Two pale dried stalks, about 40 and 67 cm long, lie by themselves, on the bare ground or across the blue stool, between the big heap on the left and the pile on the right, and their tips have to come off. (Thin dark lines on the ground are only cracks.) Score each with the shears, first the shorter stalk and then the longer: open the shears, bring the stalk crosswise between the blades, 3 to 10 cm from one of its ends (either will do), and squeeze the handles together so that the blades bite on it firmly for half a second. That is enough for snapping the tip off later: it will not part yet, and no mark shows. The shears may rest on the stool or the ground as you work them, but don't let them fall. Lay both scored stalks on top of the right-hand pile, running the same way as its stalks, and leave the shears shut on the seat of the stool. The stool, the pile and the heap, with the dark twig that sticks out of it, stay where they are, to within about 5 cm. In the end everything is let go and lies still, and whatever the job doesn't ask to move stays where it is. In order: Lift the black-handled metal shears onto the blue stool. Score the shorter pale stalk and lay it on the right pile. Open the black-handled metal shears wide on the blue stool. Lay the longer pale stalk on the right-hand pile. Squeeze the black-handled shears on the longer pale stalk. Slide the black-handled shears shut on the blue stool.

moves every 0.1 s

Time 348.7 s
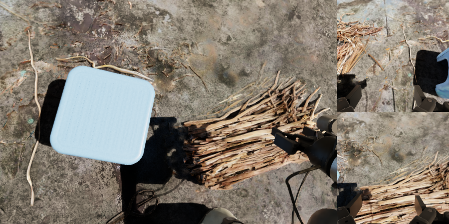C575 R608634261500587549600498504088e599590111 L389634254499587549600500502088e411591104

R490508507499496500460 L512505495499495499460
R479515513498493501460 L524511490499489498460
R472520519498492502460 L532514486499487499460
R475518519498492501465 L530514486499487499460
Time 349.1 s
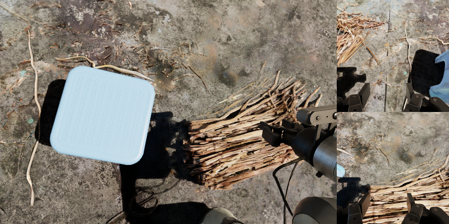C575 R600640266494588546599499514060e603584116 L398639250494588547599498517059e415595101

R477517517498492501475 L528513487499487498466
R475518517498492501485 L529513488499487498476
R475518518498491501495 L530514487499488498486
R475518517498491501500 L530514487499488498500
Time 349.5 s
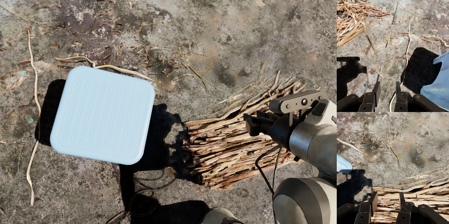C575 R590648273488590542596500526040e607576127 L410644245488589544594495535029e418601097

R476517517497492502500 L530513488499487497500
R476517517497492501500 L529513487499487498500
R475517518498491501500 L530514487499488498500
R475517518498492501500 L530514487499488498500
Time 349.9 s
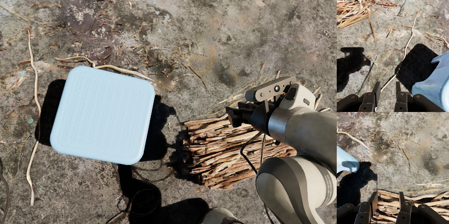C575 R579656279482591537593502538040e609569141 L422650240483590540585493552029e420605095

R475518517498492502500 L529514488499488498500
R476517518498492501500 L529514488499487498500
R475518518498491502500 L530515488498487498500
R475518518498491501500 L530515488498488498500
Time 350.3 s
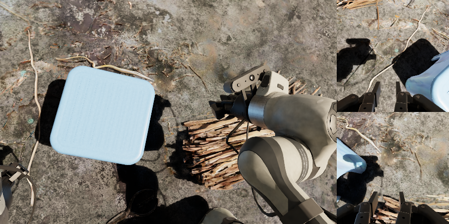C575 R569664286477592532587505549040e608565156 L434656234479592534574492567029e422606095

R475517518498492502500 L530515488499488498500e512503502
R476517518497492501500 L529515488499488498500e513505501
R476517517497492501500 L528516488499488498500
R476518518498492501500 L528515489499488498500
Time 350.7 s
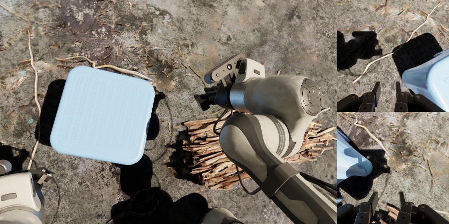C575 R559671293472593525580508559040e603563172 L446663229477593529561490579029e426607096

R474518517498492502500 L529516489498488498500
R475518518498492502500 L529516489498488498500
R475518518497491501500 L528516490498488498500
R475518518497491501500 L528517489499488498500
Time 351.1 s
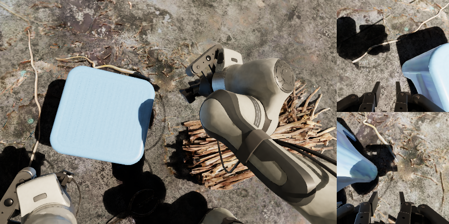C575 R549679299468593518572511568040e595564186 L457669224475594523545491589029e430606098

R475517518498492501500 L529517488499488498500
R476517518498492501500 L529517489499488498500
R475518516497492501500 L528518489498488498500
R474518517497492502500 L528518490498488498500
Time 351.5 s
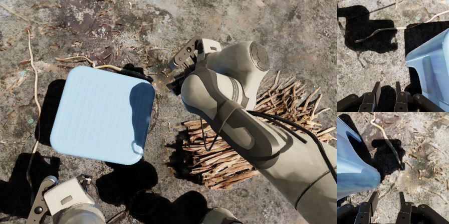C575 R539687306466593511563514576040e586568198 L469677219474595517528491595029e435606100

R475518518498491502500 L528518489499488498500
R475518518498491501500 L528518489499489498500
R475517518497492501500 L527520489498489498500
R474518517497492501500 L527520490498488498500
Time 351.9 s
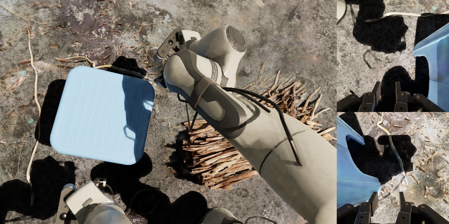C575 R528694312464593503553518583040e578575210 L480684214475596511512492599029e440607102

R476518517497492502500 L527520491499488498500
R476518517497492502500 L528520490499489498500
R475517518498491501500 L527520489499489498500
R474517518498491501500 L526520489498489498500
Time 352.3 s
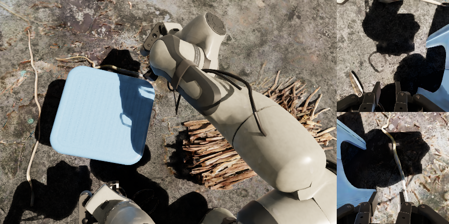C575 R518702319462592496542521588040e572585221 L491693210477597505495493600029e446608105

R475518517497492501500 L527520490498489498500
R477518518497492501500 L527521490499489498500
R476518518497492501500 L527521490499489499500
R474517517497492501500 L526521489499489499500
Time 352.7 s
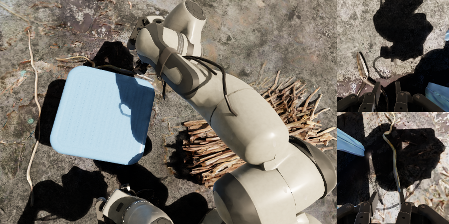C575 R508710325462592488531525592040e567598231 L502701205478598500478495597029e451610107

R475518518497491501500 L527520490499489498500
R477518519498491501500 L527520491499489498500
R486510512499495500500 L515512495499494499500
R495502504 L513511496499495499500
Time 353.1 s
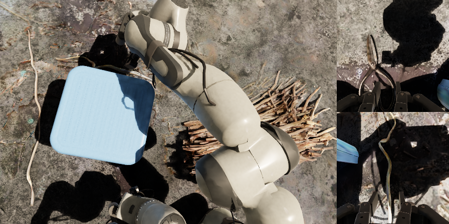C575 R501716331463591482522527594040e564611238 L510708202481598496466497594029e455613109

R501496498 L515510494499493498500
R501498498 L518514492499493499500
R501502499 L510509498500496500500
L507506500500497499500
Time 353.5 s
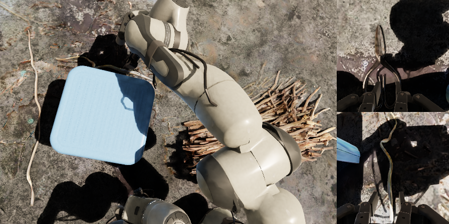C575 R501715331463591482523527593040e564610238 L515712199483598493459499591029e458614111

L508505498500496499500
L509507496500497499500
L508506498500498500500
L506505499500497500500
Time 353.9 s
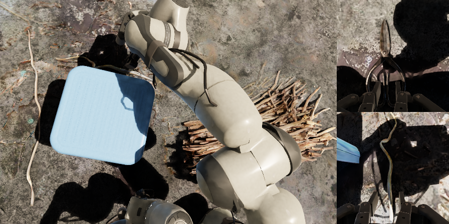C575 R501715331463591482523527594040e564610238 L518714198484598492455499589029e458615111

L507505499500497500500e504509499
L506505498500498499500e504511498
L505506499500498499500
L503503499
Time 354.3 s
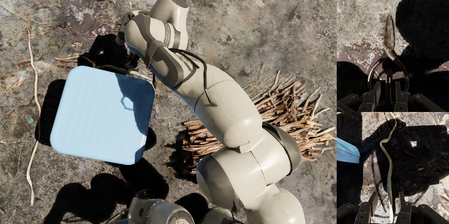C575 R501715331463591482523527594040e564611238 L520716197485598492452500588029e459618111

hold
hold
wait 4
R494511498 L501514499500501500500
R488523496 L501528497500503500500
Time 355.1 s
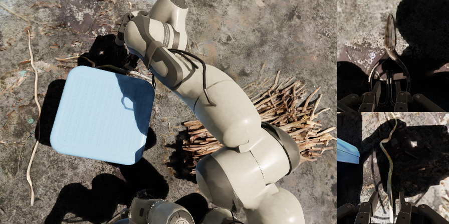C575 R500718330463591482522528593040e564612238 L521719196485598491453500588029e460619111

R486529495 L499533499
R488526496 L498527500
R493513498500501501492 L498514500
R496507499499501501492 L499508500
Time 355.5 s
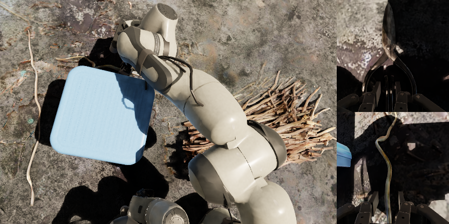C575 R496727329463591482523528593034e562617240 L520728196484598492454500589029e462623111

R498503499499500500462 L499503501500500500470
R498501499500500500469 L499502501500500500470
R499501499500500500472 L500500501500500500474
R500500499500500500482 L500499501500500500484
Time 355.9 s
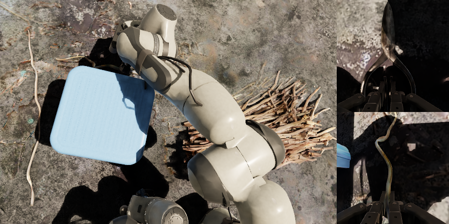C575 R495728329462591482523528593009e561618240 L520729196484598492454500589014e462623111

R500499499500500500491 L500499500500500500486e500506497
R500499499500500500491 L500499500500500500486e500506497
R502476498500499501491 L500476502501504500486
R503452498500499502491 L499452503501507500490
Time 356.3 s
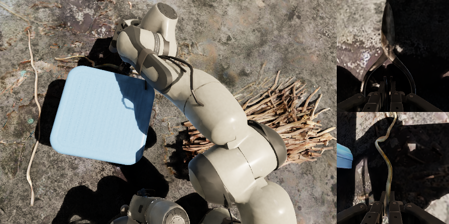C575 R495722329462591482522528594009e563615239 L521724197485599493457499590014e461623110

R510437494499498507491 L497439505501512501490
R517443490499496511491 L495446507500517501490
R513475493499498508491 L496474507501511501490
R504495497 L498493502
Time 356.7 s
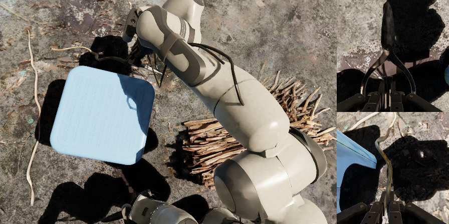C575 R500703327453586480516531594009e570601235 L520706199483598496472499596014e457616110

R494505498 L499502499
R497503500
R502498502
R502499501
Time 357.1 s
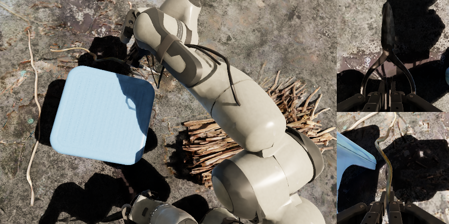C575 R499704327453586480516530594009e569602236 L520707199483598496472499596014e457616110

hold
hold
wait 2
R509488494500498508491 L499481504501508500490
R519476488499496516491 L498462509502517500490
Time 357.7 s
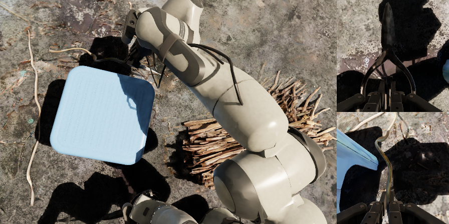C575 R501702325448583479512531594009e572600235 L520702200483599499481497598014e457615109

R528468483498496520491 L497449510502519500490
R527469482499496520491 L496453508500519501490
R518473481499496519491 L497458511501519501490
R519474481499496519491 L497458512501519501490
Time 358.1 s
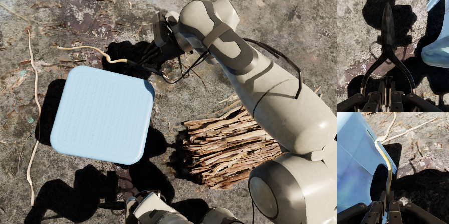C575 R511690318428565474497534594009e584591232 L519683205483598506509495599014e453608110

R522471483499496519491 L497460512501519501490
R522471482499496519491 L496462512501519501490
R520471480499496519491 L496465514501519501490
R520471480499497519491 L496467515501519501490
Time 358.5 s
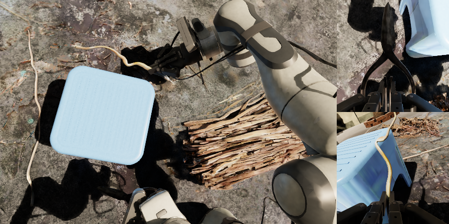C575 R520678311415543469482533593009e594588231 L518667210485598512537494593014e450602112

R521471480499497519491 L496470517501519501490
R520471479500497519491 L496472519501519500490
R519471478500497519491 L495475519501519500490
R519471477499497519491 L495477519501519501490
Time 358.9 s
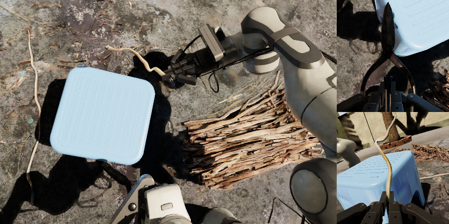C575 R529666302408518464470527591009e602587229 L516655217489598517562493578014e447596115

R519471476499497519491 L495479520501519501490
R518472477500498519491 L496480522501520501490
R516473476500498518491 L495482522501519500490
R515474476499498517491 L496485521501517501490
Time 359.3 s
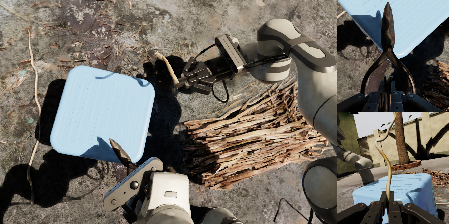C575 R537655293408493460460518590009e607586228 L514647226493598521581493558014e445590119

R510482484500499512491 L497491514501511501490
R510483485500500512491 L497492515501512501490
R512478481500499515491 L497490519501516500490
R512481483499499512491 L497491517501512500490
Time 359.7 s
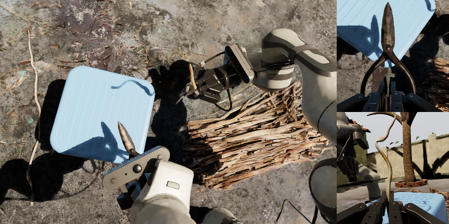C575 R542647285412475459456510589009e610586228 L512643232497597523591493541014e443587122

R513483484499499512491 L495492517500512500490
R512477481500498515491 L497492518501515501490
R510482483500498512491 L498493516501511500490
R505495495500500504491 L496494518500513501490
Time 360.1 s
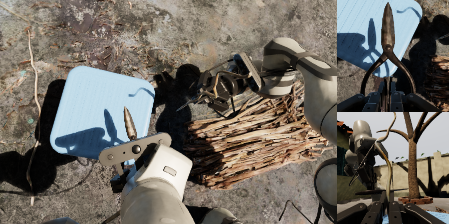C575 R546640279418462457453504588009e613587227 L510640239500597524597494524014e441582127

L496493521501518501490
R498499499 L495491526501519500490
L493492527500519501490
L495495524501520501490
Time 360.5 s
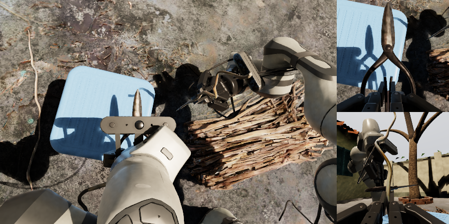C575 R546640279418462457452503588009e613587227 L508637248505597523600496496014e438577134

L497495523501520501490
L496497522501519501490
L496497522501519501490
L497498522501520500490
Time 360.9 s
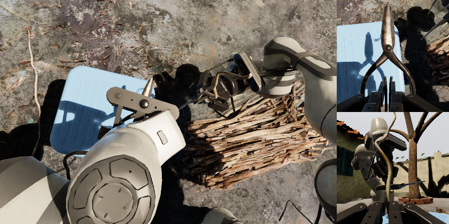C575 R546640279418462457452503588009e613586227 L506636257510597522595497468014e434572142

L497499521500520500490
L497502519500519501490
L498502518500519501490
L498504517500519501490
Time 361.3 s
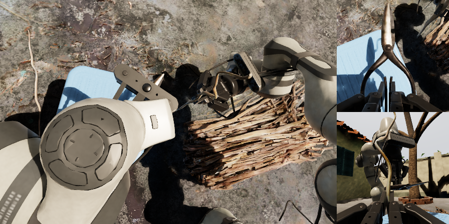C575 R546640279418462457452503588009e613586227 L504637265515597518582498442014e430568151

L498506517500519501490
L498508517501520501490
L500509515501520501490
L500511514500519500490
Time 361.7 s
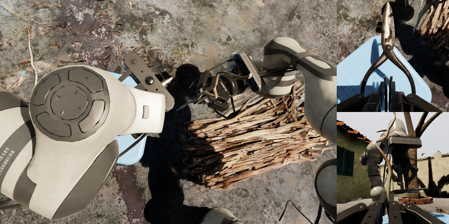C575 R546640279418462457452503588009e613586227 L502640271517598513561500421014e426565161

L500513513499519501490
L500515513500519501490
L500515512500519501490
L501515511500519501490
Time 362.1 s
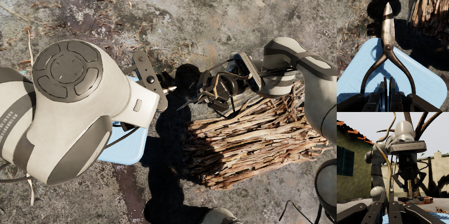C575 R546640279418462457452503588009e613586227 L501647275518598507537500407014e422565172

L500516511500520501490
L501515513500520500490
L500516512500519501490
L502520510500515501490
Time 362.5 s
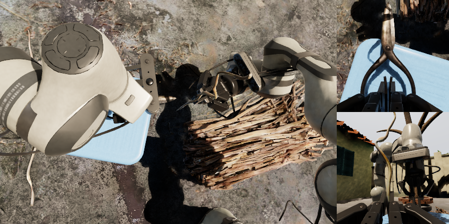C575 R546640279418462457452503588008e613586227 L500654280517598502510500401014e417565184

L503522507500511500490
L503515504500507499490
L503511502
L503510501
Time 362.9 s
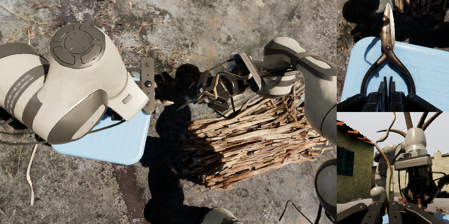C575 R546640279418462457452503588008e613586227 L499661281517599500502499400014e414567190

L504511500
L503506501
L503499501
L504499500501500500519
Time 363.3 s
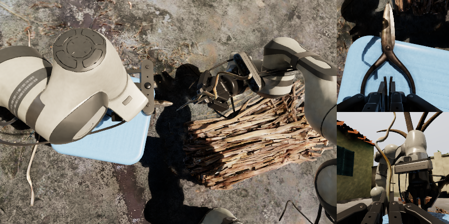C575 R546640279418462457452503588008e613586227 L500663281517598500502499400014e414567191

L505500500501500500519
L506501501501500500537
L506503501500500500528
L507505501500501499537
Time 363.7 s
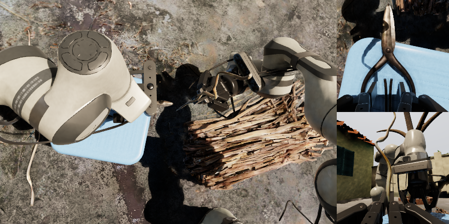C575 R546640279418462457452503588008e613586227 L501664281517599500502500400046e414568192

L508505501500501499528e502502506
L508506500500500499536
L509508498500500500527
L508508497500500499517
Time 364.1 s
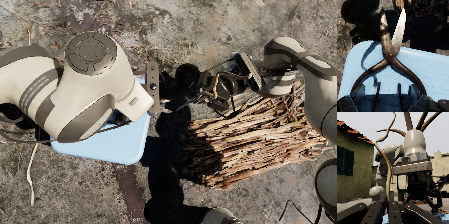C575 R546640279418462457452503588008e613586227 L503665281517599500502500400084e415568194

L506506499500501499508
L504503499
L504501499
L504501499
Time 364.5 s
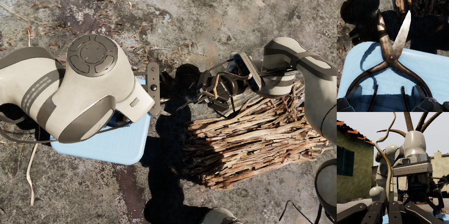C575 R546640279418462457452503588008e613586227 L503666281517599500502500400088e414568195

L504501499
L503501499
L503501499
hold
hold
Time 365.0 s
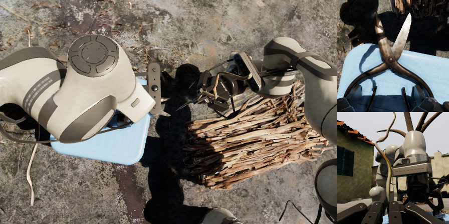C575 R546640279418462457452503588008e613586227 L504666281518598500501500400088e414569195

hold
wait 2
R487500499
R474500497
R465501498
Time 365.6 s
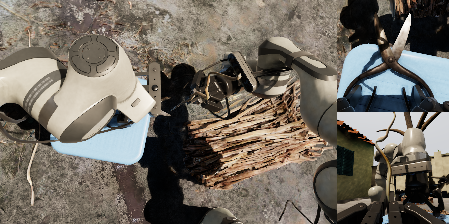C575 R539640278418462457452503588008e611586227 L504666281518598500501500400088e414569195

R470501499
R485500502
R489499502 L498499500500500500482
R488499502 L497498500500501500482
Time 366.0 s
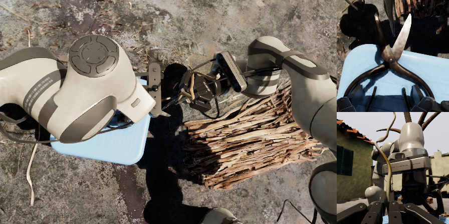C575 R532640278418462457452503588008e608586227 L504666281518598500501500400079e414569195

R485500501 L495498499500502500486
R487500501 L495498499
R494500502 L496500499
R498500502 L496497499500501500476
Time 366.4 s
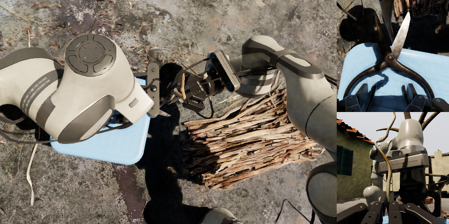C575 R528640278418462457452503588008e607585228 L503666281518598500500500400068e414568194

L493495498500502500476
L492495498500503500479
L492496499500502501460
L492496499499502501460
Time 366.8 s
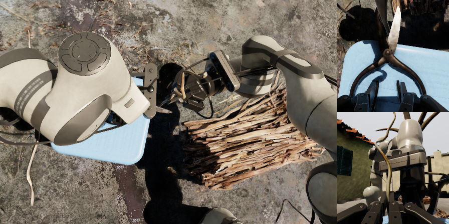C575 R528640279418462457453503588008e607586228 L501664281518598500497500400043e415567192

L494496499499501500460
L495497499499500500460
R502500501 L497498499500500500460
R502500500 L497498499500500501460
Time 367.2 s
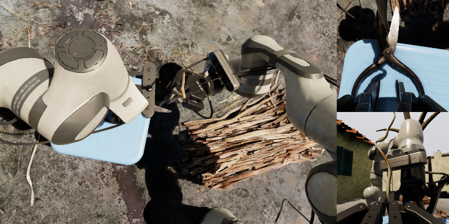C575 R527640279418462457452503588008e607586228 L501664281518598499496500400040e415567191

L497499499
L497499499
L497499499
L497499499
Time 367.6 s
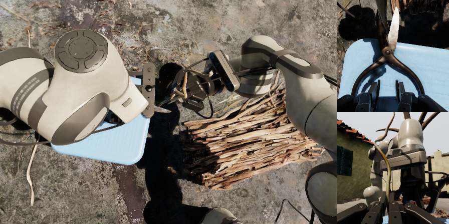C575 R528640279418462457452503588008e607586228 L500663280517598499497500400040e415567191

hold
hold
hold
hold
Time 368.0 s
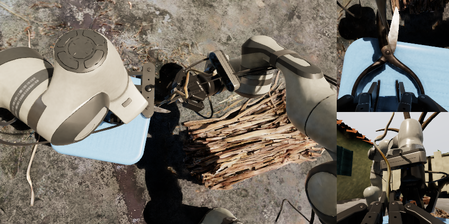C575 R528640279418462457452503588008e607586228 L500663280517599499496500400040e415567191

L502502500500500500516
L504503500500500500516
L506505500500500500532
L508505501501500499526
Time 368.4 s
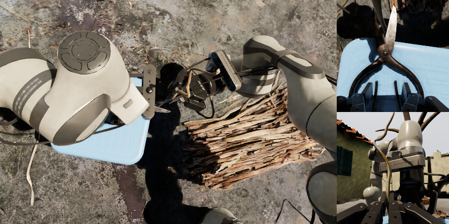C575 R529640279418462457453503588008e607586228 L501665280517599498496499400061e415567192

R497501499 L510505503501500499532
R497501499 L509506503501499499522
R513499500 L508505502500499499513
R529496499 L506502502
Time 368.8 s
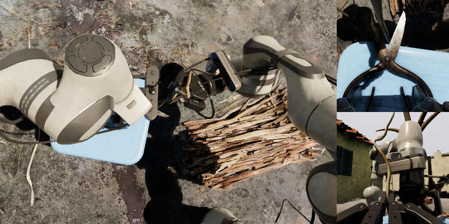C575 R531640279418462457453503588008e608585227 L502667280517599498496499400087e414568194

R540496497 L504499502
R538497496500500498492 L504499502
R531504492501498495492 L503499502
R531508490502497492492 L503500502
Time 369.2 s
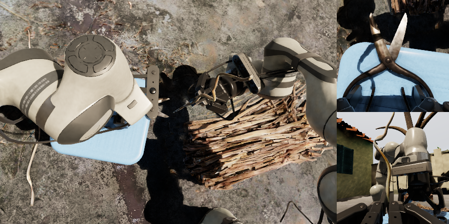C575 R546640277417466456452505588008e612584225 L503666280517598499496499400087e414568194

R533511489503496490492 L502500501
R532512489503496489492
R531513488502496488492
R530513488502497488492
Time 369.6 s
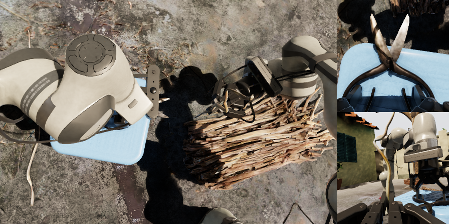C575 R559645272415482451449510585008e614581221 L503666280518598499496500400087e414568194

R531514488503497489492
R531514488503496489492
R531514488503496488492
R531514488503497488492
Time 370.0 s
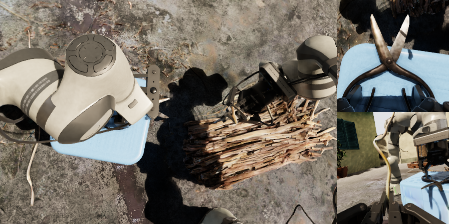C575 R572651268415498447447516584008e616579218 L503666280518598499496500400087e414568194

R532514488503497488492
R531514488503497489492
R531515488503497488492
R531515488503498488492
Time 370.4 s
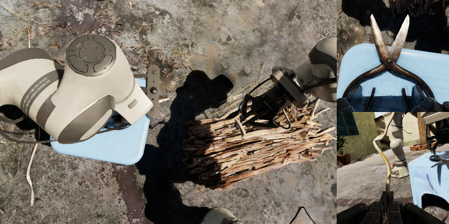C575 R585657263418515444448522582008e616577214 L503666280518598499496500400087e414568194

R531515488504498488492
R530515488504498488492
R530516488504498487492
R530515488504499487492
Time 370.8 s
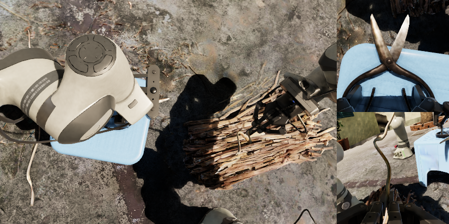C575 R598663259424533444451527583008e615574209 L503666280518598499496500400087e414568194

R530516487504499487492
R530517487505499487492
R530517488505500487492
R530517488505500487492
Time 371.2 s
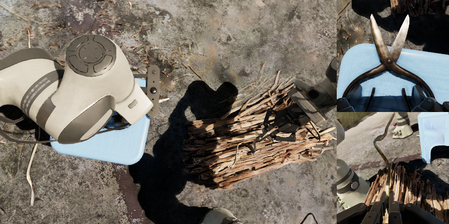C575 R611670254432551447456530585008e614571203 L503666280518598499496500400087e414568194

R530517487505500487492
R529517488506500486492
R529517488506500486492
R530517487506501486492
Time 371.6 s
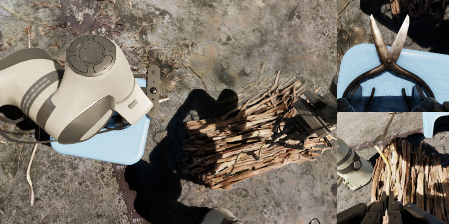C575 R623677250444568452463532587008e611567196 L503666280518598499496500400087e414568194

R530518488506501487492
R530518488506500486492
R529519488505500486492
R525519489505500488492
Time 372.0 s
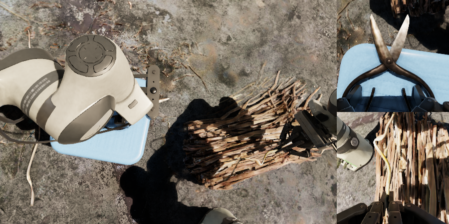C575 R636684246458581459470531590008e609565189 L503666280518598499496500400087e414568194

R515513492503500493492
R509513496501500496492
R505515499501500497492
R506519498
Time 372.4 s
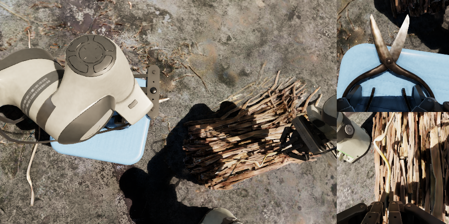C575 R639690244463584461473530591008e608565188 L503666280518598499496500400087e414568194

R505515497500500498492
R504510499
R501508500
R500509500
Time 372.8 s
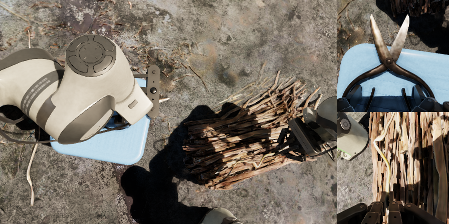C575 R640694244464585461473530591008e609565189 L503666280518598499496500400087e414568194

R500509500
R500508500
R500506500
R500503501
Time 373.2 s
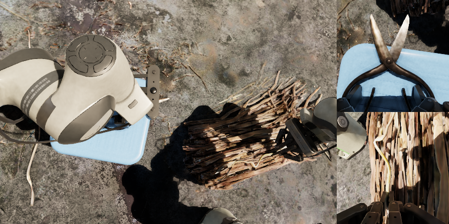C575 R640697243464585461473531591007e610566191 L503666280518598499496500400087e414568194

hold
R500500501501499500527
R500500501500499500527
R500499500500500500525
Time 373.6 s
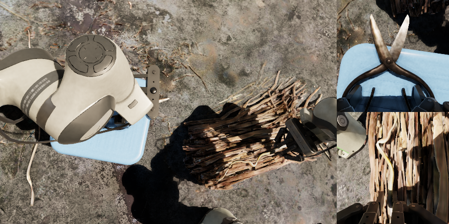C575 R640697244465585461473530591023e610566191 L503666280518598499496500400087e414568194

R500498499500500500516
R501498500500500500506
hold
hold
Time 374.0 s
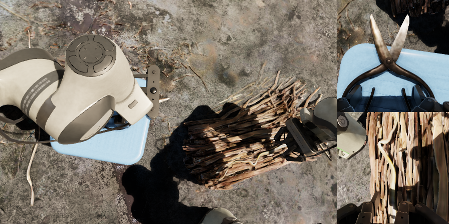C575 R640696244465585461473530591033e610566190 L503666280518598499496500400087e414568194

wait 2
R500477505498500499506
R499455511495501498506
R487454515489503495505
R476473513485504492500
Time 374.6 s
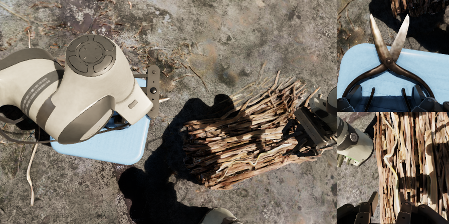C575 R637681248467582454478541589040e608565190 L503666280518598499496500400087e414568194

R470493513483503491500
R471491514483504491500
R473487512483505492500
R472488512483504492500
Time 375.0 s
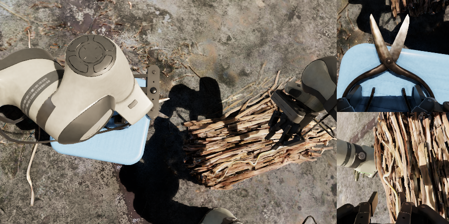C575 R624677252474572436490564576040e608568200 L503666280518598499496500400087e414568194

R471490513483504491500
R471489514483504491500
R470488513484505491500
R469489512485506491500
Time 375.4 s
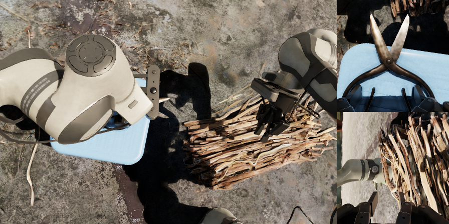C575 R612673257477558422505581559040e607574213 L503666280518598499496500400087e414568194

R468490509487505490500
R467490506489505490500
R466492503491506489500
R466493500493507489500
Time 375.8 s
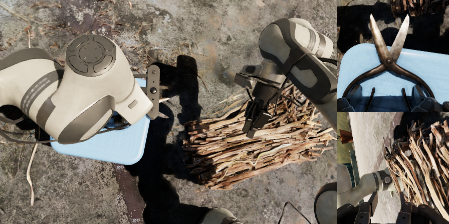C575 R598669259479549415523587544040e604578219 L503666280518598499496500400087e414568194

R466496497496506489500
R466497494499506488500
R466498489502506487500
R467499485505506487500
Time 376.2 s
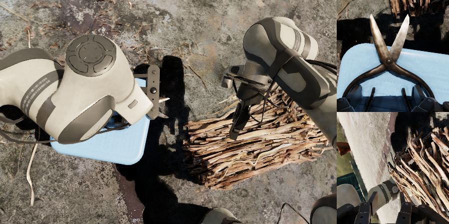C575 R584667256481551416542581540040e600575214 L503666280518598499496500400087e414568194

R469502482508505487500
R471504480509504487500
R472505477511504487500
R473506477512504488500
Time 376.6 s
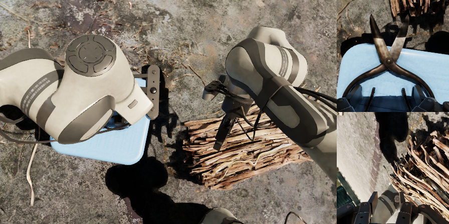C575 R572668248487565425559565547040e595567199 L503666280518598499496500400087e414568194

R474507476514503488500
R475507475515503487500
R476508475515503487500
R476508475515503488500
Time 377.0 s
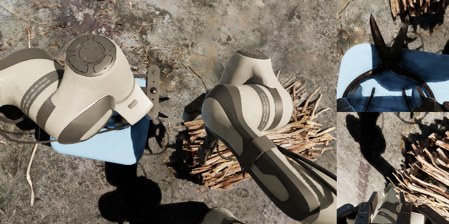C575 R561671239499581441571542556040e593563178 L503666280518598499496500400087e414568194

R476508477515503489500
R475508477515504489500
R473508479514505490500
R472508481513505490500
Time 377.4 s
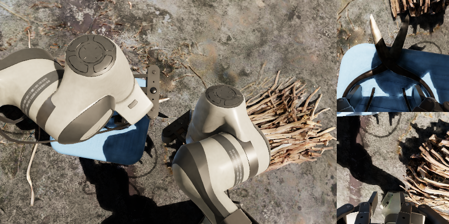C575 R551673230510591459580518558040e592563160 L503666280518598499496500400087e414568194

R471508484512506491500
R470508485511506491500
R470507487510507492500
R468507488510508493500
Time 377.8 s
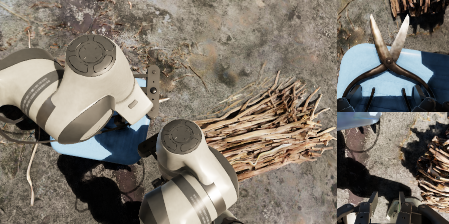C575 R538676224518594472586498551040e590565155 L503666280518598499496500400087e414568194

R466506491509509494500
R466507491508509495500
R466507493507508495500
R467507495507509496500
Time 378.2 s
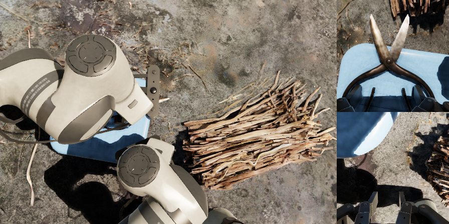C575 R524679220522596481591486538040e587564157 L503666280518598499496500400087e414568194

R465506496507510496500
R466506498506509496500
R466506499506509497500
R464506500505510498500
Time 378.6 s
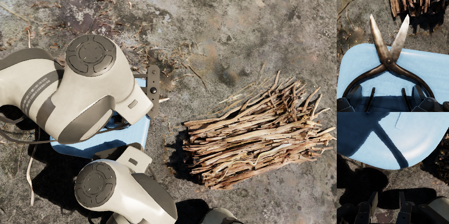C575 R510681218524596486595479523040e583564167 L503666280518598499496500400087e414568194

R466506500505510499500
R465506501504511499500
R465506503505511500500
R465506503504510500500
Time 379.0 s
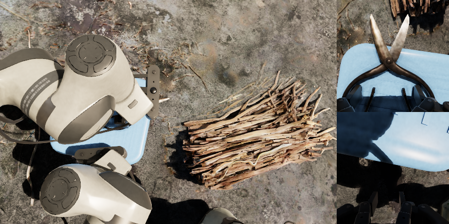C575 R495683219523597488597478506040e579565181 L503666280518598499496500400087e414568194

R465506503504510500500
R464505503504511500500
R464505503504511501500
R465505503503510501500
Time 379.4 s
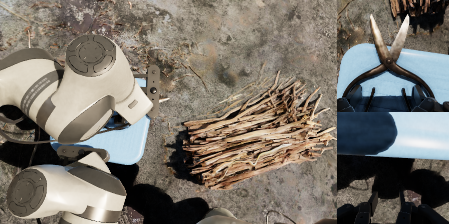C575 R481685220520597490597479489040e573570196 L503666280518598499496500400087e414568194

R465506504503510502500
R464506505503510502500
R465507506504510502500
R464507505504510501500
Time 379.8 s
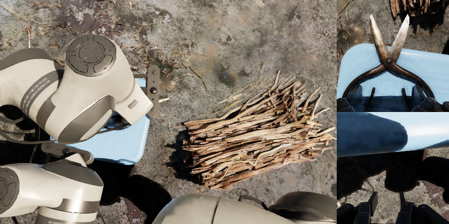C575 R467688222516598492595482473040e566576204 L503666280518598499496500400087e414568194

R464507505503509501500
R465508506503509502500
R465508508504509502500
R466508506504508502500
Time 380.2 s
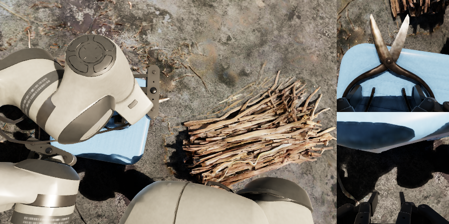C575 R452691224512599494591487460040e557584208 L503666280518598499496500400087e414568194

R465509506503508501500
R466510508503507501500
R466510509504506502500
R467513508504505502500
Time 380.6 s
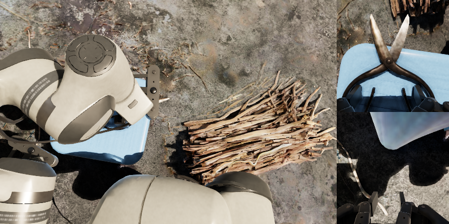C575 R439695227509600498586491450040e547593210 L503666280518598499496500400087e414568194

R468514510504503502500
R468516512503502502500
R474517512503499501500
R482515512503497501500
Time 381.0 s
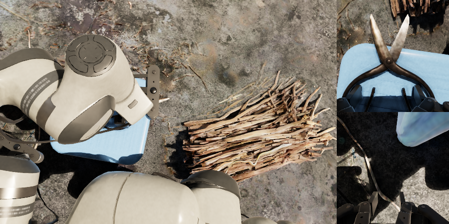C575 R428702232507600502586495449040e539603210 L503666280518598499496500400087e414568194

R487513510503496501500
R492507506502498501500
R494506504501497500500
R495507505501495500500
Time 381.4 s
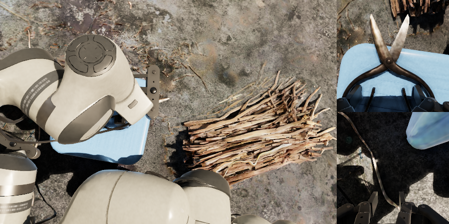C575 R425705235506600505588497453040e536607210 L503666280518598499496500400087e414568194

R495510506501495500500
R496509505501497501500
R496506504501497501500
R497505504501497501500
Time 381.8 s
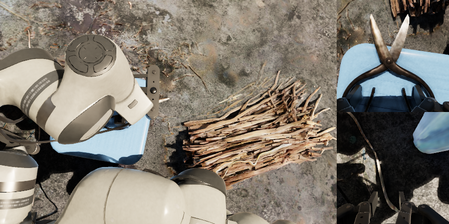C575 R424708237505600506591498458040e535609211 L503666280518598499496500400087e414568194

R496506504501497500500
R496507504501497500500
R497504502
hold
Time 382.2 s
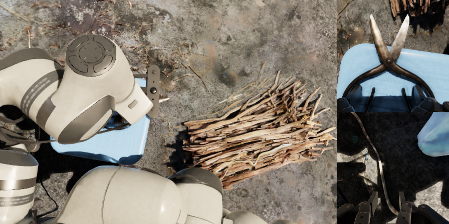C575 R423710238505600507592498460040e534611211 L503666280518598499496500400087e414568194

hold
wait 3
R498504503501498501500
R496508506501496501500
R496510506501496500500
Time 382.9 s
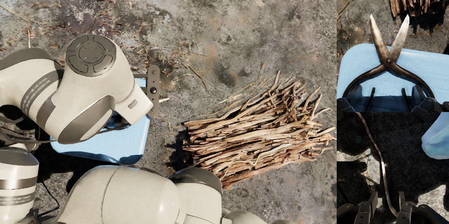C575 R422712239504600509593499464040e534612211 L503666280518598499496500400087e414568194

R496509505500496500500
R496505503501497500500
R497505503501497500500
R497506504501497501500
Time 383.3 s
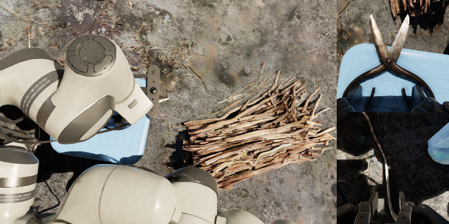C575 R421715241504599510595499469040e533614211 L503666280518598499496500400087e414568194

R497507504500497501500
R499504503
hold
hold
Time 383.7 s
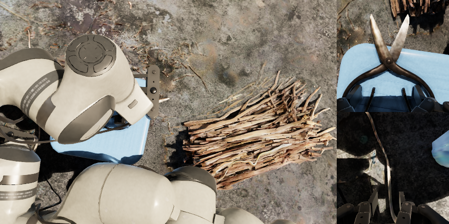C575 R420716242503599510596500471040e532616211 L503666280518598499496500400087e414568194

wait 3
R501513503503501499500
R502525506506501498500
R501532505506500498500
R499527504503500500500
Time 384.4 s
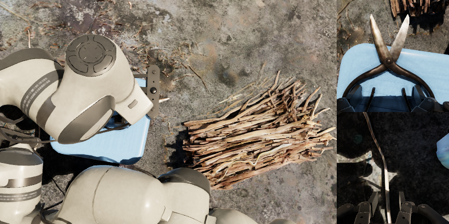C575 R421726243505599516596499470040e530620210 L503666280518598499496500400087e414568194

R500515505501501500491
R500509505501501500491
R499504501500500500462
R499502500500500500469
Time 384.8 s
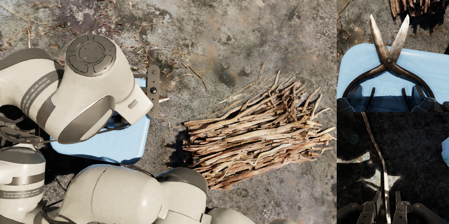C575 R421729244506598517595500470023e529622210 L503666280518598499496500400087e414568194

R500500501500500500472
R500501501500500500482
R500500500500500500492
R500500500500500500495
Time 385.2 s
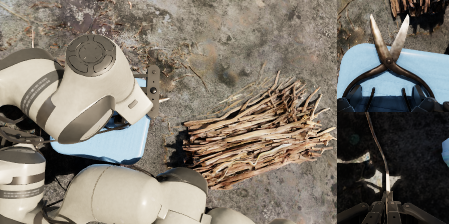C575 R421729244506598517595500470004e529621210 L503666280518598499496500400087e414568194

R501477499501499500500
R502453497501498499500
R508438489503492496500
R513443482505488494497
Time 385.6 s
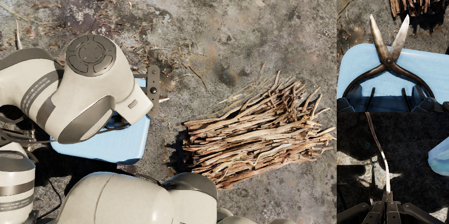C575 R422710242507598520598498478003e532612208 L503666280518598499496500400087e414568194

R509474487504493496497
R504495497
R500506504
R499503502
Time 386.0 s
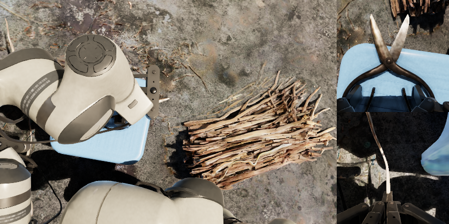C575 R424707240509597523598496481003e533608206 L503666280518598499496500400087e414568194

R500497499
R501498499
hold
hold
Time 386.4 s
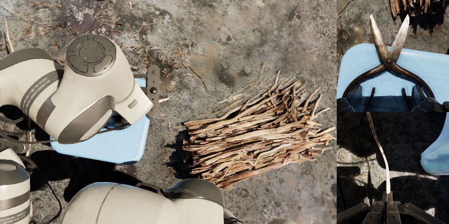C575 R424707240509597523598496482003e534606205 L503666280518598499496500400087e414568194

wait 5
R512484494501492498497
R524468488501484495497
R533457483501481494497
R533461484501482494497
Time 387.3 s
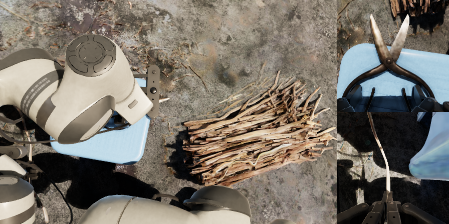C575 R433693235509596527599489504003e542594203 L503666280518598499496500400087e414568194

R532469486501482495497
R532467486501482495497
R534465487500482496497
R536467488500481497497
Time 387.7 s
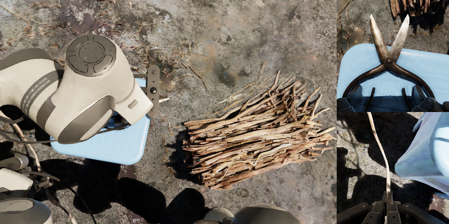C575 R446679230508595531593482531003e555579196 L503666280518598499496500400087e414568194

R535473490499482498497
R533476491499484499497
R529478492499485500497
R529480493499486500497
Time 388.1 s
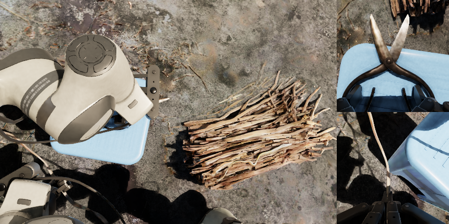C575 R459669226502595532583480552003e570569185 L503666280518598499496500400087e414568194

R530482493499486501497
R530482494499486501497
R531483495498486502497
R531484495498486502497
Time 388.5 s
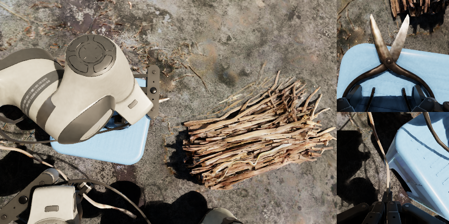C575 R472661224495595531570482569003e584564169 L503666280518598499496500400087e414568194

R531486497497486503497
R532488496497486504497
R532489497497486505497
R533488497497486505497
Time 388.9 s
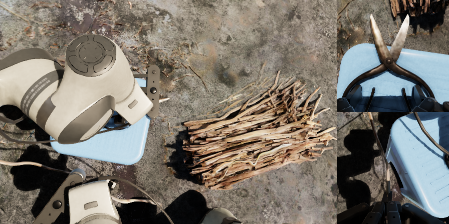C575 R485656223484595526556487582003e599564155 L503666280518598499496500400087e414568194

R533491497496486505497
R533492499495486506497
R533494500495486506497
R533494499495487506497
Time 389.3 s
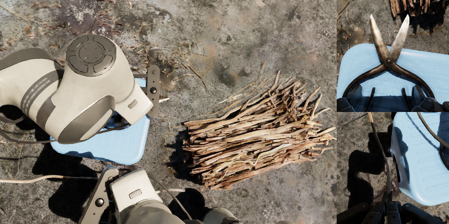C575 R499654224473595517539495592003e615568149 L503666280518598499496500400087e414568194

R533494500495487507497
R533495502495487508497
R533496504495488509497
R532495504495488509497
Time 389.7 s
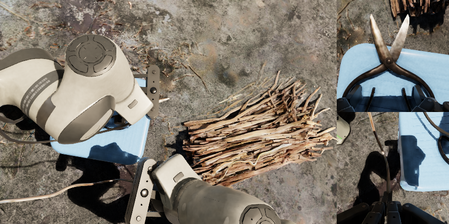C575 R514652226462592506522503597003e629573146 L503666280518598499496500400087e414568194

R532494505494488510497
R531493507494489511497
R529493511495491513497
R528492513495492515497
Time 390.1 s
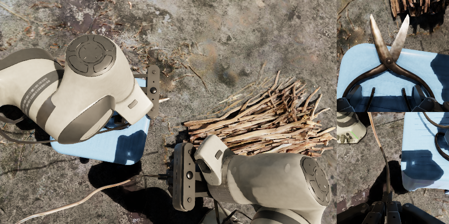C575 R527650230447585493507512599003e640580146 L503666280518598499496500400087e414568194

R527492516495493516497
R526491519495494517497
R521490522495497518497
R518488524495498519497
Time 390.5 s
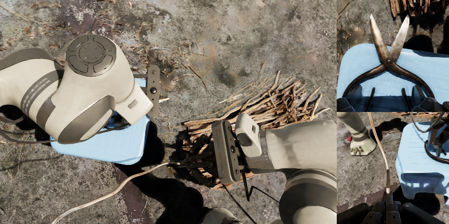C575 R537647238429569485498519598003e648584148 L503666280518598499496500400087e414568194

R514488526495500520497
R511488527495502520497
R506490529495504519497
R502490530495505518497e510503524
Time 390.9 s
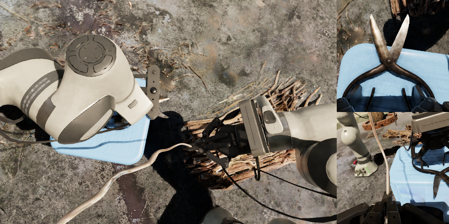C575 R542642249412545485496525597003e654588155 L503666280518598499496500400087e414568194

R499490531495506518497
R499490531496507518497
R499490531496508518497
R499490530496508518497
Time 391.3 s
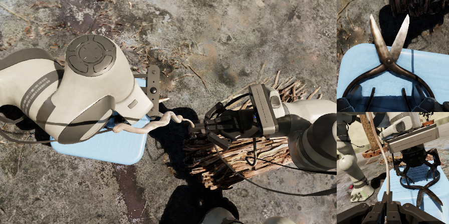C575 R542639261402521493500531595003e659591164 L503666280518598499496500400087e414568194

R499490531495508518497
R499490531495508518497
R499494519498505511497
R500495516498505509497
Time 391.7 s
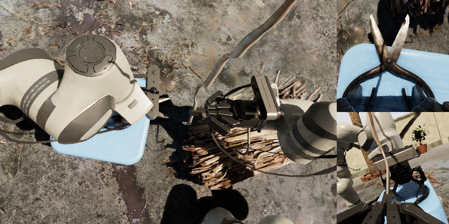C575 R541636271400501502502536593003e666600173 L503666280518598499496500400087e414568194

R501493518497505510497
R501493520497505512497
R499498513499503507497
R499497511499503505497
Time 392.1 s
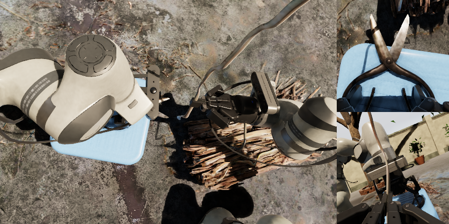C575 R542634277401489508503539592003e670606177 L503666280518598499496500400087e414568194

R501495510498503505497
R501496511499503507497
R499498510499502506497e507517511
R499498510499502505497
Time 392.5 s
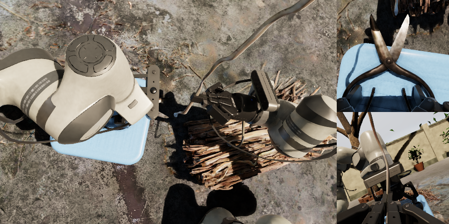C575 R542632280402482511503541591003e672611179 L503666280518598499496500400087e414568194

R500498510499503504497
R501498510499503505497
R500499507499502504497
R500500504
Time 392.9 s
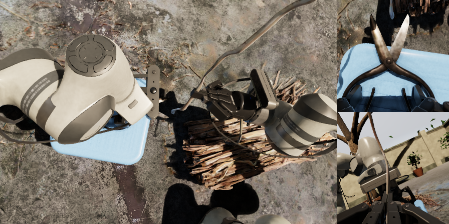C575 R542632282404477514503542590003e673615181 L503666280518598499496500400087e414568194

R500500503
R500499502
R500500502
hold
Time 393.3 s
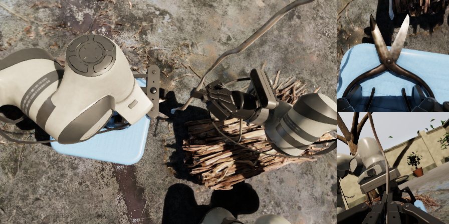C575 R542632282404477514503543590003e673615182 L503666280518598499496500400087e414568194

hold
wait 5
R487501500
R477502501
R477502501
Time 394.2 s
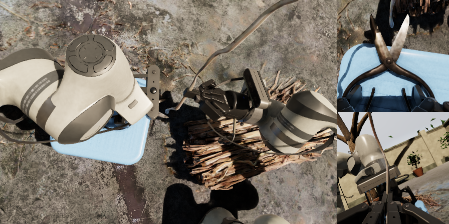C575 R536633283404478514503543590003e672615186 L503666280518598499496500400087e414568194

R483500502 L498499500500500500482
R490498502 L497499500500501500482
R488499500 L496498499500501500486
R487499501 L496498499
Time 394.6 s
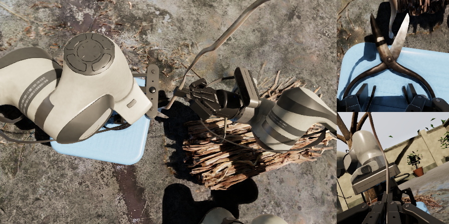C575 R530633283404477514503543590003e672617192 L502666280518598499496500400070e414568194

R493498501 L497500499
R499498501 L496498499500500500476
R502499500 L494496498500501500476
R501499500 L492495498500501500479
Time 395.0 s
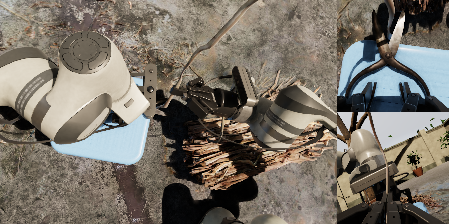C575 R529633284404477514503543590003e671617193 L501665280518598499495500400051e415568192

L492496498500501500460
L493497499500501500460
L495498499500500500460
L497499498500500500464
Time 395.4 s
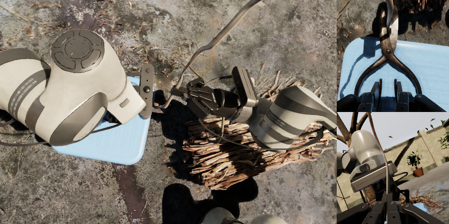C575 R529633283404477514503543590003e672618193 L499664280518598499494500400033e415567190

L498499499500500500467
L498499499500500500467
L498499500500500500467
hold
hold
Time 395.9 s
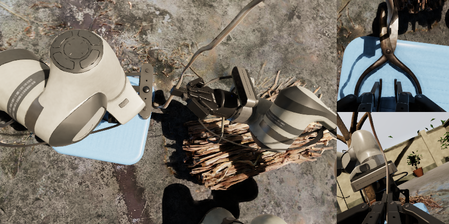C575 R529633283404477514503543590003e672618193 L499663280518598499495500400033e415567189

hold
hold
hold
hold
hold
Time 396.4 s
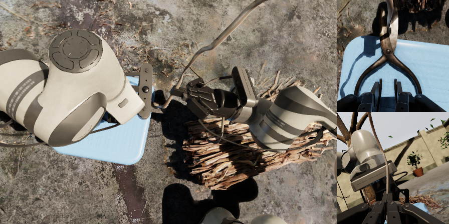C575 R529633283404477514503543590003e672618193 L499663280518598499495500400033e415567189

L501501499500500500518
L503502499500500500518
L505504499500500500537
L507505500500500500529
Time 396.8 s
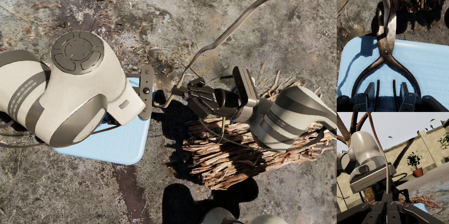C575 R529632284404477515503543590003e672618193 L499664279517599499494500400054e415567190

L508507502500500500538
L508508502500500500529
R514498498 L507506500500500500519
R529496498 L505503500501500499510
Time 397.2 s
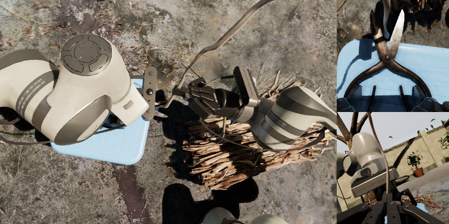C575 R532632284404477514503542590003e672617191 L501666279517599498494499400087e414568193

R540495498499501499497 L503500502
R538497496497501498497 L502500501
R532499497492504496497 L500498501500500500474
R532500501488507495497 L499495501500500500474
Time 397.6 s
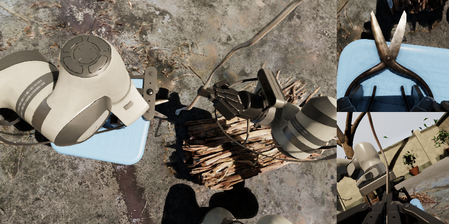C575 R548631284404481521509549586003e672611174 L501666280517599499494500400079e414567192

R533500500486510493497 L497493501500500500460
R532500500485510493497 L497493500500500500466
R531500501484510493497 L497496499500500500460
R530500502484510494497 L498497500500500499466
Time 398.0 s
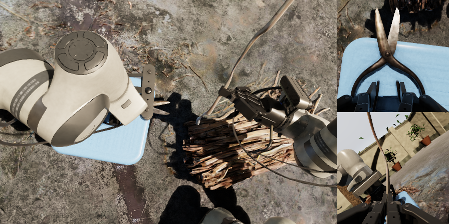C575 R562630285407496537526566571003e664601156 L500663280517599499494500400038e415567190

R530501501484511494497 L498498500500500499460
R529502500485511493497 L498499501500500500467
R528503498485510493497 L499500500500500500477
R527503498484510493497 L500500500500500500485
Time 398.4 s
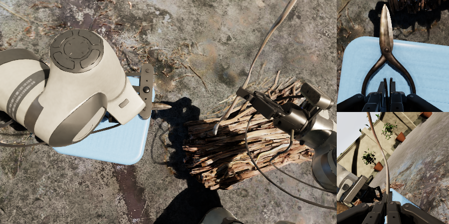C575 R574631285415514550542576549003e652592141 L499663280518598499494500400014e415567189

R525504497484510494497 L500500500500500500486
R523505495484510493497 L500500500500500500486
R521507494484510493497 L488494501
R521506493484511494497 L476488502
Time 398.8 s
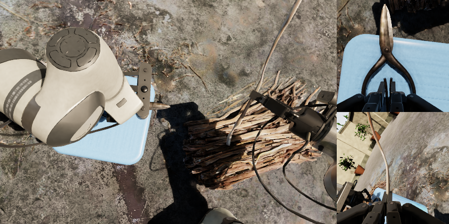C575 R584633284425534557554581524003e637585132 L496662280517598498494499400014e415566187

R520507492485511494497 L468489502
R519508491485511494497 L472495500
R517509490484511493497 L475502500
R515509489484511493497 L473502503
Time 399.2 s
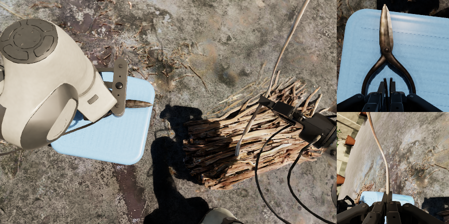C575 R592636280439552559563578496003e621581126 L483661281517599498494499400014e418565178

R515509489485511494497 L482504502
R515510488485511494497 L489508500
R514510488485511494497 L498506500
R513510487484511494497 L501501502
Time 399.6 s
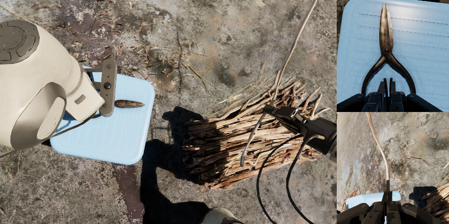C575 R598639275453569555566569470003e607579124 L479663281517598498494499400014e418564176

R512510487484511494497 L501500502501500500514
R512511487484512494497 L501501502501500500514
R511511487485512493497 L501500502501500500514
R511511486485511493497 L501500500500500500505
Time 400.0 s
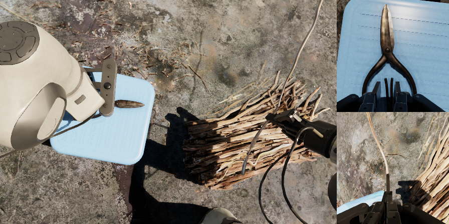C575 R602644270469584544564553445003e595577125 L479663281517598499494500400028e419564176

R511512487485511494497 L499487501
R511512488485511494497 L496474501
R509513489486510495497e479493514 L493463499500500500506
R507512490488509495497e481494514 L494463497500500500506
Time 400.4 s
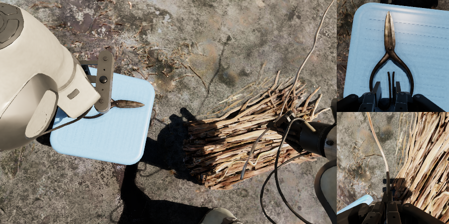C575 R606649264481594530557535426003e587575129 L477652282517599500494501400031e420564172

R506509492491508496497 L495471498
R505510493491507496497 L495471499499500499540
R505511492490507496497 L494468500499500499540
R506512492489507496497 L494463499499500500540
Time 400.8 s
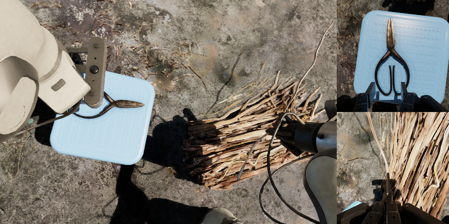C575 R609654261490598518550521416003e583573134 L475639282517598499495500400051e421564169

R506515491488509495497 L497478498499500500540
R506518489486511494497 L499494499500500500532
R506523489485511493497 L500504500500500500522
R505523490485511494497 L501501500500500500513
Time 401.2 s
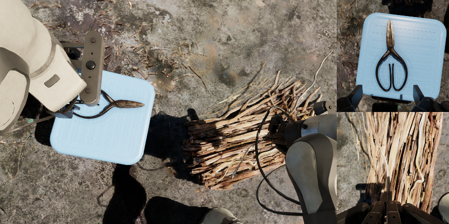C575 R611662256500600499537499407003e581570143 L474636281517598499494500400086e421564169

R504525490485511494497
R503527490485511493497
R503529490485511493497
R503529490486511494497
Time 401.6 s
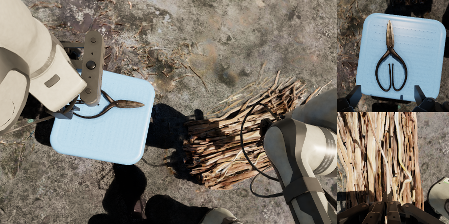C575 R612674251507597477520476405003e582566156 L474636281517599499495500400088e421564169

R502530491486511494497
R501529493487509494497
R500519497492505496497
R501514499496503499497
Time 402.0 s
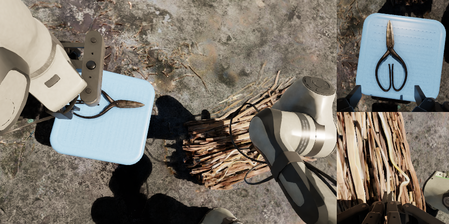C575 R612684248510592462508461408003e586563170 L474636281517598499495500400088e421564169

R502513498
R500518498498501499497
R500516500498501499497
R500509500
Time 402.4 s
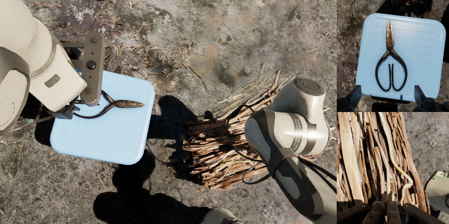C575 R613689247511591459506459409003e588563174 L474636281517598499495500400088e421564169

R501506501
R501507501
R499509500
R500510500
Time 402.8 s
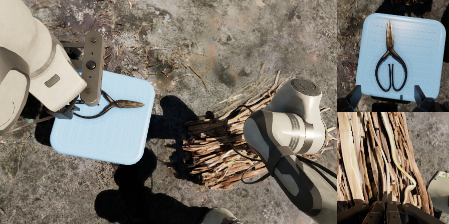C575 R613692247511591459506459409003e589563176 L474636281517598499495500400088e421564169

R500508500
R500507500
R500504500
R500502500
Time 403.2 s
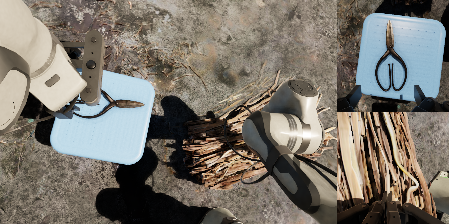C575 R613694247511591459506459409003e590563177 L474636281517598499495500400088e421564169

hold
hold
R500500500500501500519
R500500500500501500519
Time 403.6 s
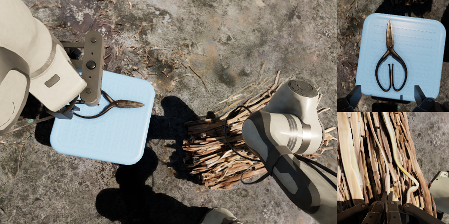C575 R613694247511591460505459409009e590563177 L474636281517598499495500400088e421564169

R500499501500500500517
R500498499499500500508
R499486505
R498474509
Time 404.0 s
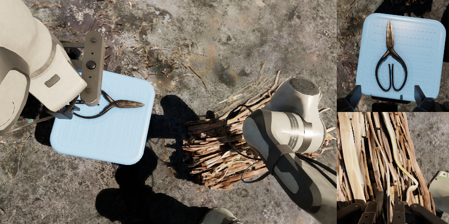C575 R613691248511591459505458409022e589563176 L474636281517598499495500400088e421564169

R497456509500500500540
R497448504500500500540
R498444500500500501540
R498445499500500501540
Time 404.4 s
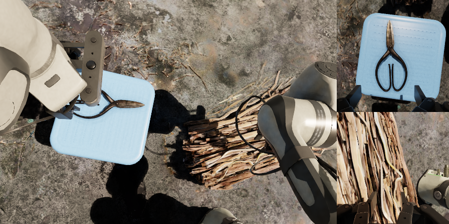C575 R612670250511591459505458409048e585563169 L474636281517598499495500400088e421564169

R499469500500500501540
R499491500500500500535
R499506499500501500525
R500502501501501500516
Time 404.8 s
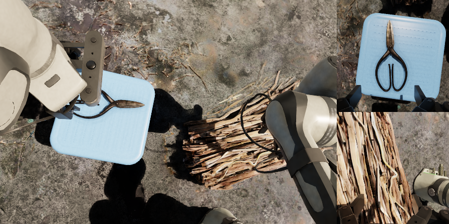C575 R612665250511591459505458409085e585564166 L474636281517598499495500400088e421564169

R499498501500500500507
hold
hold
hold
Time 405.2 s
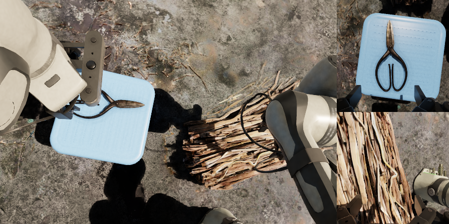C575 R612665250511591459505458409088e585564166 L474636281517598499495500400088e421564169

hold
hold
hold
hold
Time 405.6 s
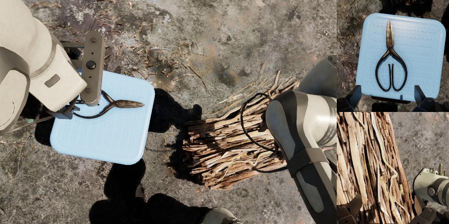C575 R612665250511591459505458409088e585564166 L474636281517598499495500400088e421564169

hold
hold
hold
hold
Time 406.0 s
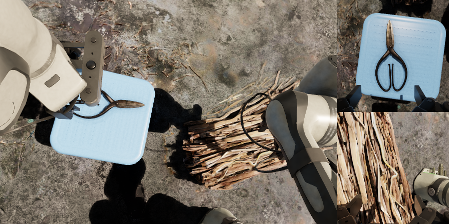C575 R612665250511591459505458409088e585564166 L474636281517598499495500400088e421564169

hold
hold
hold
hold
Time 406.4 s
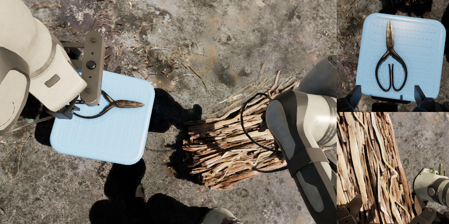C575 R612665250511591459505458409088e585564167 L474636281517598499495500400088e421564169

done
